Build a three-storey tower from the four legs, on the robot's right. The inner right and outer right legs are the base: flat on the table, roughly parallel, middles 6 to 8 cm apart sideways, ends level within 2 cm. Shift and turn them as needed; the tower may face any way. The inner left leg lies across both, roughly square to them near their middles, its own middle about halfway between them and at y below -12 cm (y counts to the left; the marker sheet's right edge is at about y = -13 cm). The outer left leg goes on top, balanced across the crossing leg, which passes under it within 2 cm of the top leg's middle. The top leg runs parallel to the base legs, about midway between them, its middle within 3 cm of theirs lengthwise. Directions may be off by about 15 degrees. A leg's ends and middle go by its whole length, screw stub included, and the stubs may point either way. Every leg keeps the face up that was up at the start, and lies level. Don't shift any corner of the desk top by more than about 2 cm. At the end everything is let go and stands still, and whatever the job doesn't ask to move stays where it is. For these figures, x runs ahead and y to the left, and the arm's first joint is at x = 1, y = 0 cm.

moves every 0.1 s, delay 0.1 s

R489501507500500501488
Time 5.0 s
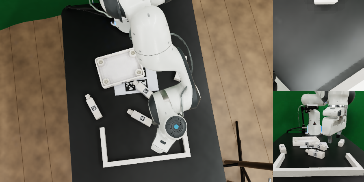C577 R530806279498600507552495585080e502682366

R478502514500499502488
R457508527500498506494
R439511538500496508500
R442517538499496508500
R452521535499497507500
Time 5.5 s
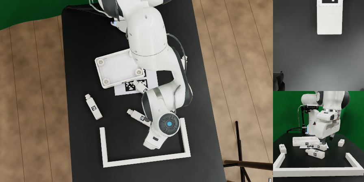C577 R519811285492599508551497586069e500682366

R472513524498497504500
R487504515498498502500
R496497507
R498493503
R498493503
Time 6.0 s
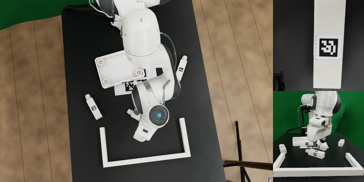C577 R510817292488599508549499587069e499681366

R498493503
R498493503
R498493504
R498495503
R499497503
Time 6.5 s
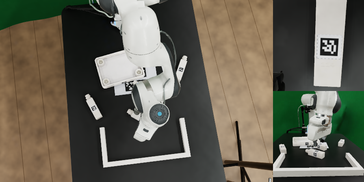C577 R510816292488599507548500588069e499681367

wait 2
R499502499
R499502498
R500502498
R500502498
R500502498
R500502498
R500502498
R501502498
R495509502
R489517506501501500500
R487532507
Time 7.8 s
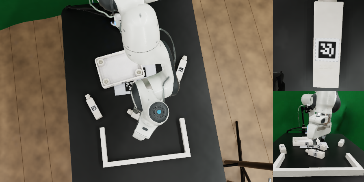C577 R509815293487599506549501587069e498680368

R487544508501502500500
R491546506
R495544504
R497534502
R499525499
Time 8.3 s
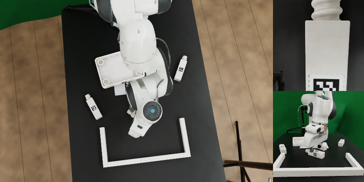C577 R505828296488599507550500587069e498685362

R499515496
R500508494
R500505494500500501495
R501504494500500501495
R500504495500500501492
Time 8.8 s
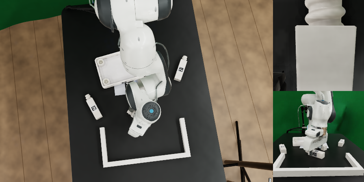C577 R504832297488599507550500587066e498688359

R500505496500500501494
R500505497500500501491
R501504498500500500493
R502503498500500500460
R502501499500500500460
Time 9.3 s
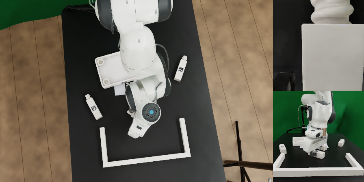C577 R504833296488599507550500587046e499689358

R501500500500500500462
R500499501500500500470
R500499501500500500470
R500499501500500500470
R500493502
R500486504
R499473506
R499461509
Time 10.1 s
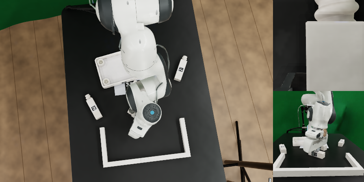C577 R504833295487599507550500587031e499688358

R499451512
R498446517
R499456518
R500469518
R500481517
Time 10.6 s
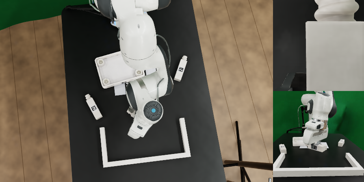C577 R504822295486599505550503586031e498683365

R500489515502500498490
R500492513503500498490
R500492511
R500491509
R499491506
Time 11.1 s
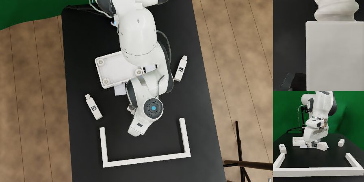C577 R504820297487599507551501586031e498680367

R498493504
R498496502
hold
R500502499
R501503499
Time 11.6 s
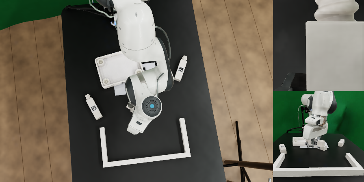C577 R504817299488599507550500586031e496678370

R501503498
R501503498
R501503498
R500503498
R500503498
R500503498
R500503498
R489503498
R478503498500502500490
R456502498500507500490
R438502498499512500490
R422501499499517500490
R415501500499519500490
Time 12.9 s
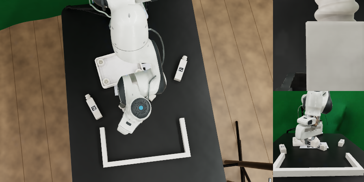C577 R491818299488599509557499582031e493679370

R414501499499521500490
R415501498499521501490
R416502495499521501490
R417504494499521501490
R421512493500519501490
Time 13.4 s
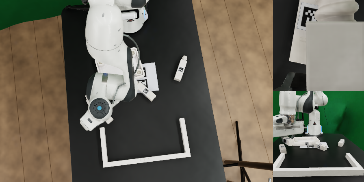C577 R458817300491599511578500563031e483680369

R426519493500516501490
R446529493501510501490
R463536492501505500490
R482536492
R492533490
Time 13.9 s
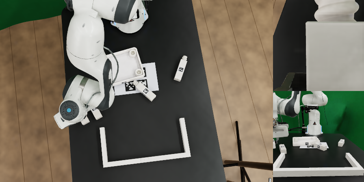C577 R435824301494599513587499549031e475686363

R497526490
R498520491
R496511492
R496506493
R496502494
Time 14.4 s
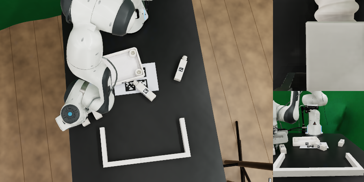C577 R435833300494599515587498549031e473692358

R496501494
R496501494
R496501494
R497501496
R498502497
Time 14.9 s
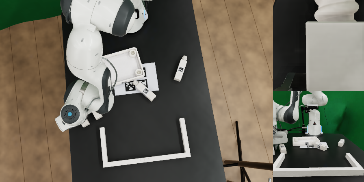C577 R434833299494599513587499549031e473692357

R499502499
hold
hold
hold
hold
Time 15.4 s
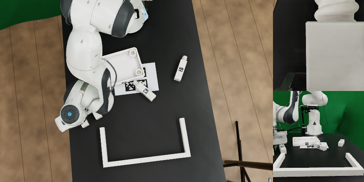C577 R434833299493599513587500549031e472693357

hold
R500499500500500500525
R500499500500500500525
R500499500500500500520
hold
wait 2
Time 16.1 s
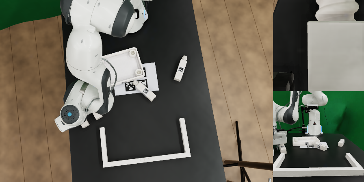C577 R434833299493599512587500549055e473692357

hold
R501491500
R502482499
R505465498
R509449498
R531440507500496499500
R552438517500494499500
R573449531499490498513
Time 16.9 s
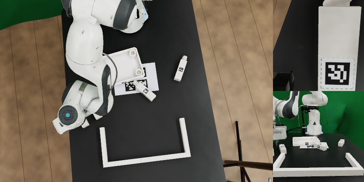C577 R436823295494599510587500550055e475687362

R584461542499489498513
R587471549498488498506
R585477550497489499500
R583480549496490499500
R582481547496490499500
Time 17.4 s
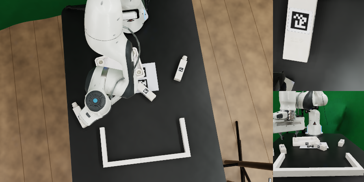C577 R466812305497600507578498563067e485675377

R582481546495490499500
R581481545495490498500
R580486544495491498500
R578491543495492498500
R559505535496496499500
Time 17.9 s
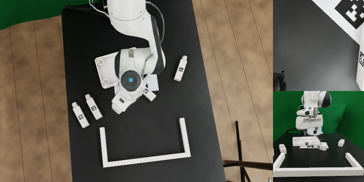C577 R498809317499600502566499575067e493669389

R540517528
R519515518
R506512511
R502508506
R501505504
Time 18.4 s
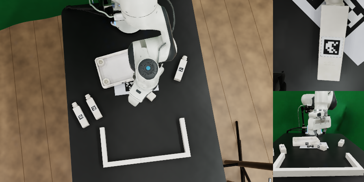C577 R511812324501600500563500578067e496669390

R501503504
R501503504
R501503504
R501502503
R501502502
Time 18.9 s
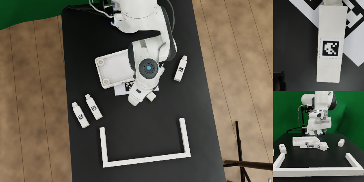C577 R511812325500600499564500577067e496669390

R500501501
hold
hold
hold
R498510502
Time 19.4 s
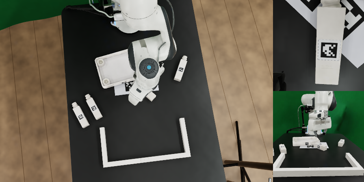C577 R511813325500600499565500576067e496669389

R497521504500501500500
R497536505500502499500
R497547504501503499500
R499541502502503499500
R500538499
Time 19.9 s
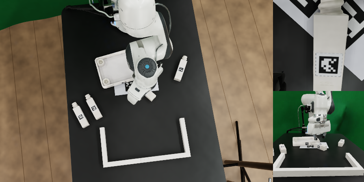C577 R510821328501600498566501575067e497673381

R501533494
R502527492
R501523492
R501515493
R501509493
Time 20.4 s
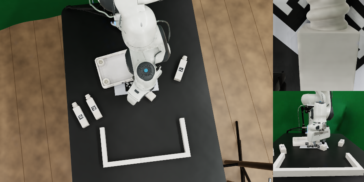C577 R510832328501600500567499574067e499680368

R501504493
R501501494
R501500494499500501492
R500500495499500501492
R501500496500500500489
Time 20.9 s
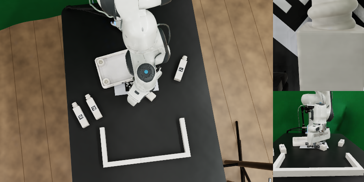C577 R510834328501600500567500574062e500682366

R501501498500500500493
R500501499500500500460
R500501500501500500460
R500501500501500500461
R500501500501500500469
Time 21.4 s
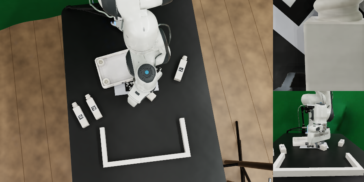C577 R510833327500600499567501575031e500682366

R500501500501500500469
R500501500501500500469
R500492500
R500484499
R500467497
R500450496
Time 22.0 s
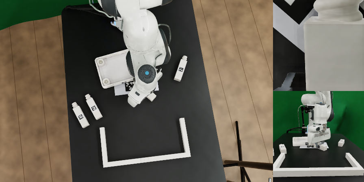C577 R510833326500600500567500574031e500681367

R499437496
R497431498
R495445503
R495462509
R495479513
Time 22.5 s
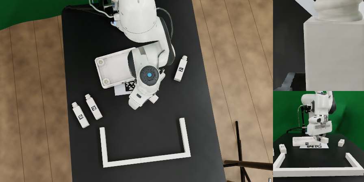C577 R511818322500600501567500574031e496673380

R495489513
R496493511
R496492508
R497491506
R497491504
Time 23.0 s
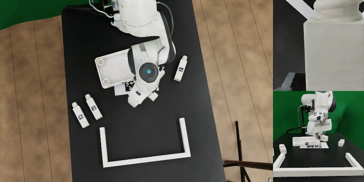C577 R511816324500600501567499574031e496671385

R498493503
R499495502
hold
hold
R501502499
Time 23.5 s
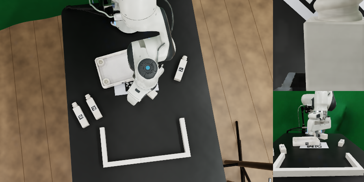C577 R510813325500600499567500575031e496669389

R501503498
R501503498
R501503498
R501503498
R501503498
R501503498
R501503498
R491502495500499500490
R480501492500497500490
R461500486500486500490
R446500481500477500490
R435499478500468500490
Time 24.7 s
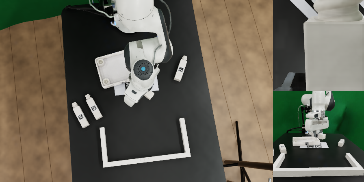C577 R504813324500600499560500580031e494669388

R432499477500463500490
R433499476501460500490
R435500476501459500490
R436501475501459500490
R435502475500459500490
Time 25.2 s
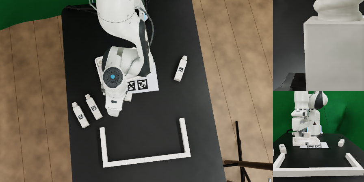C577 R478811317500600499514501599031e488670387

R435504475501459500490
R434505475501459500490
R436512475501464500490
R437519475501469500490
R452530481501480500490
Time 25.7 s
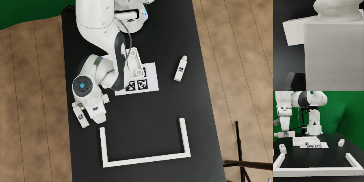C577 R453810309501600499463501593031e479673382

R467538485501489500490
R482539490501495501490
R491535492501497501490
R495528494500497502490
R495521495499498503490
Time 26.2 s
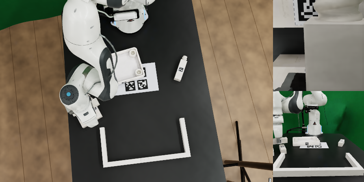C577 R444821306503600501453501588031e471680372

R495513496499498503490
R495507496499498503490
R495504496499498503490
R495502497499498503490
R495503497499498503490
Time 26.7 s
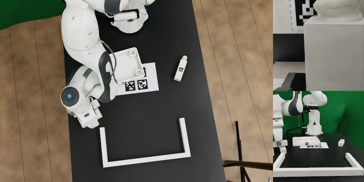C577 R444825306503600501452501588031e469683370

R495503498499498503490
R496503498
R498503499
R500503499
R501501499
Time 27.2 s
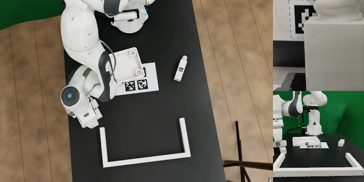C577 R442825305501600500450500587031e469683369

hold
hold
hold
hold
hold
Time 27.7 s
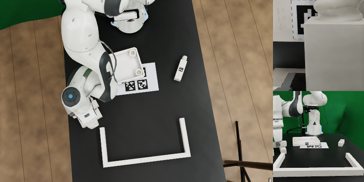C577 R443825305500600500451500587031e469683369

R500499500500500500537
R501499500500500500537
R501499500500500500530
R501499501500500500510
R501500501
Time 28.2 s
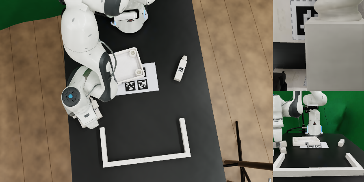C577 R442825305500600500451500587066e469683369

R501500501
R501500501
R501491501
R501483502
R502465503
R504449504501501500500
R526443514502511501500
R547443523503521502500
R564458531504530503500
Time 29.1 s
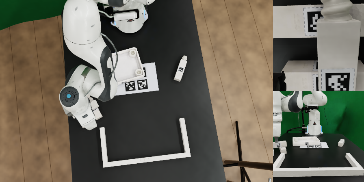C577 R444815304499600500457500590067e473678374

R570472537505535504500
R567483538505539504500
R561490537505541504500
R557492535505541505500
R556492533505541505500
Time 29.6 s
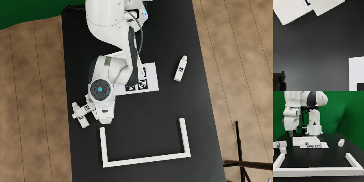C577 R470808312496600507504494600067e485671385

R557492532505541505500
R557491531505541505500
R557490532505541505500
R557490532505542505500
R558490532505543504500
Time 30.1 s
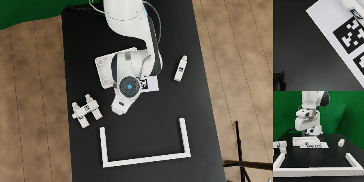C577 R492808320494599515556490582067e492669389

R559490531504543504500
R559491531504543504500
R558491531505543504500
R558491531505543504500
R557491530505542504500
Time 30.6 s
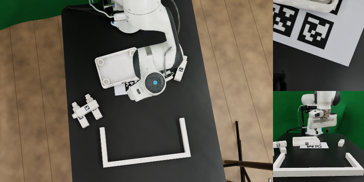C577 R516808329498597522592493539067e497668392

R557492529505542504500
R558493529505543503500
R560498530505540503500
R563504531504538503500
R551515528503527502500
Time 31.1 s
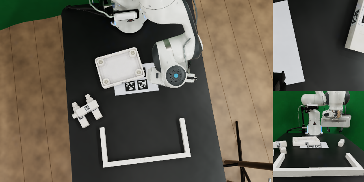C577 R538808339505596526599499485067e502668393

R539526524502518500500
R521525515502510498500
R509520508503506498500
R503512503503504498500
R503505501502503498500
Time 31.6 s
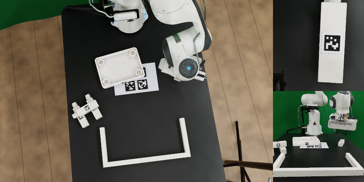C577 R550813346507596526595502468067e505670389

R503501499501503497500
R503500498501502497500
R503500499
R502500499
hold
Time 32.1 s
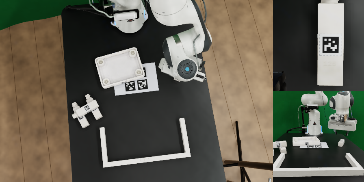C577 R550814346509596527593501464067e506671388

hold
hold
hold
hold
hold
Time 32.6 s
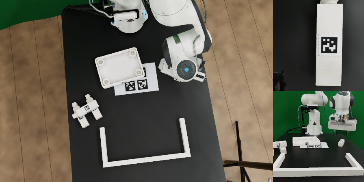C577 R550814345510596527594500465067e506671387

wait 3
R503509507
R506518513
R507532517
R507542520
R505538518500502501500
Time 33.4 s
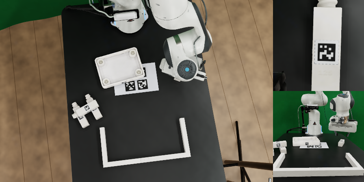C577 R552818348511595528594499466067e507673383

R503535516
R502531512499502502500
R501525508498502503500
R502521506498501503500
R502513504498501503500
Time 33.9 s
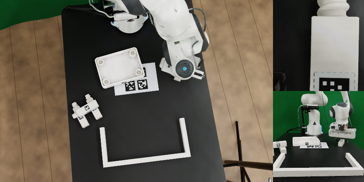C577 R553831353512595529594499465067e510680372

R502507501
R501503500
hold
R499500500498500502492
R499500500498500502492
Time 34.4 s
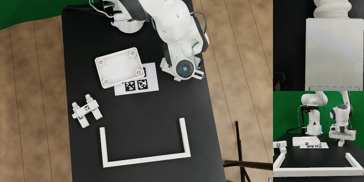C577 R554833353512595529594499465065e512682369

R499500501498500502489
R499500501499501502493
R499500502
R498500502
R498499501
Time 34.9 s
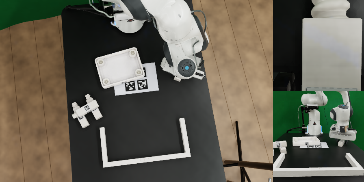C577 R554833353510596527594500465054e513682369

R497499500
R498499501500500500460
R498499501500500500460
R498499501500500500461
R499499501500500500470
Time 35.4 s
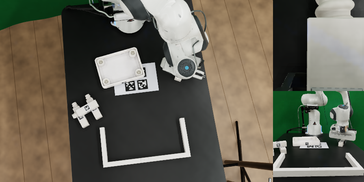C577 R554833353510596527593500464031e513682370

R499499501500500500470
R499499501500500500470
R498492502
R497485503
R495471505
R494458505
R492445506
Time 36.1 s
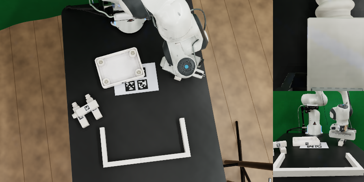C577 R554832354510596527594500465031e512680372

R490436507
R490436507
R489440507
R492457506
R495473504
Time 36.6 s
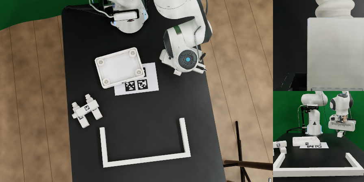C577 R551814356509596527593502463031e507669392

R499485503500498497490
R503492503501498497490
R505494502502498496490
R506494501502498496490
R505494500502499497490
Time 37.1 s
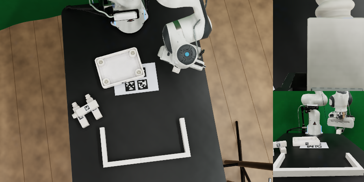C577 R549810357508596526593502464031e505667401

R505494498
R504494497
R503496497
R501498498
hold
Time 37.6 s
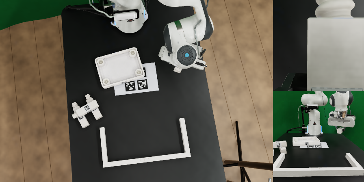C577 R550809357510596527594500465031e505667402

hold
hold
R489500495
R478500490500499500490
R456498479500494500490
R437497470500490501490
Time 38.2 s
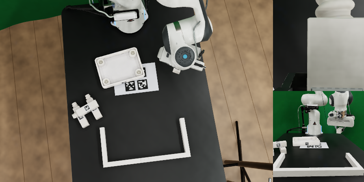C577 R548808355511595528594499465031e504667402

R421496464499485502490
R413496462499481502490
R412496462499478502490
R415495461499477502490
R417495460500477502490
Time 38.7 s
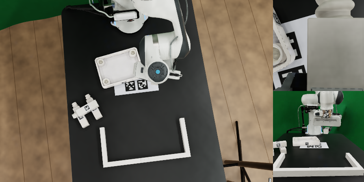C577 R519807342505596529599499485031e499666400

R418496458500476501490
R418499457501476501490
R418503457501476501490
R418507456502476502490
R418510455503476502490
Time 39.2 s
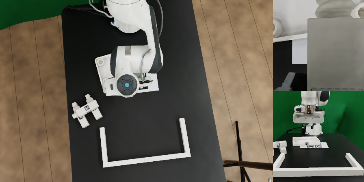C577 R486801327497597526599499515031e492667397

R418513453503476502490
R417514452503476501490
R418520453503479501490
R420526455504483502490
R437538464504489502490
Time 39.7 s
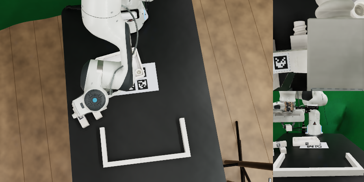C577 R456799312490597523591500542031e484670387

R454549471504493502490
R474553481503495502490
R487552487502496503490
R493545491501496503490
R495537494501497503490
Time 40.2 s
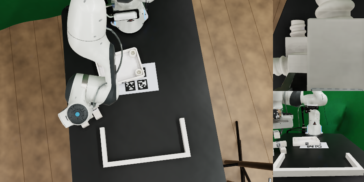C577 R442809305489596525588498547031e477677374

R495527495500498503490
R495521495500498504490
R495518496499498504490
R496517496500498504490
R496517497500499503490
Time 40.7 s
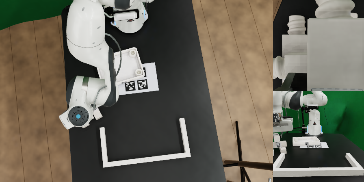C577 R442813304489596526588497548031e475680371

R496517497500499503490
R497516497500499503490
R499513497
R500508497
R501502498
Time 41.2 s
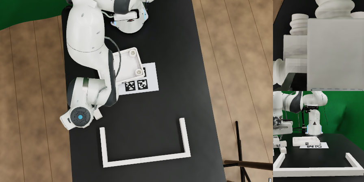C577 R441817304486596525587500549031e474682368

hold
R500499502
R500499502
R500499502
R500499502
R500499502
R500499502
R500499502
R500499502
R500499502500500500537
R500499502500500500537
R501499502500500500530
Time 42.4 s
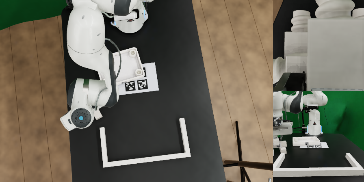C577 R441818303485596525587500549047e475682368

R501499502500500500510
R501499501
R501498501
R501498501
R502489498
R503479495
R506459489
R510441484
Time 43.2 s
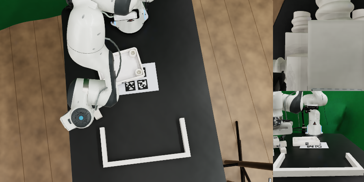C577 R441816303485596525587500549067e475682369

R512432483
R514431483
R513452489
R510473494500500496500
R508490497501500496500
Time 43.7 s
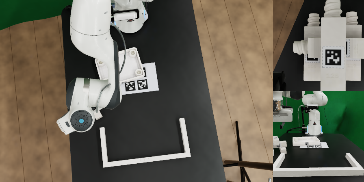C577 R443796298482595525587504549067e479675377

R506499498501500495500
R506500498501500495500
R506500498501500495500
R505500498501499496500
R503499497
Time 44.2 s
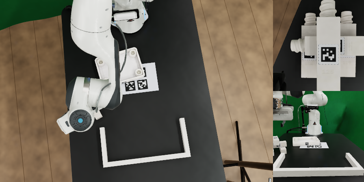C577 R444795299485596525587501549067e480675378

R502499496
R500499496
R500500497
R499501498
R499502499
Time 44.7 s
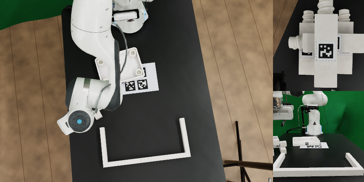C577 R445794298486596525587500549067e480675378

R499502499
R500502500
hold
hold
hold
hold
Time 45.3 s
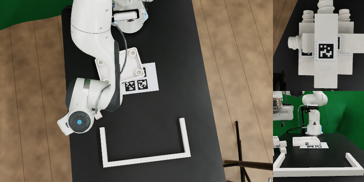C577 R445795298486596526587499549067e480675378

hold
hold
hold
hold
hold
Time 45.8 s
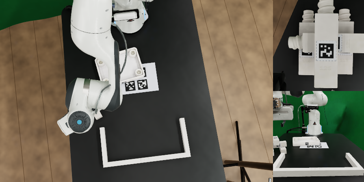C577 R445795298486596526587499549067e480675378

hold
hold
hold
hold
hold
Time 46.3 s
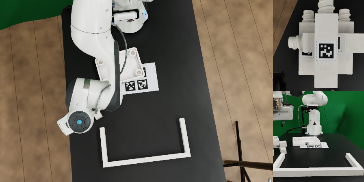C577 R445795298486596526587499549067e480675378

done
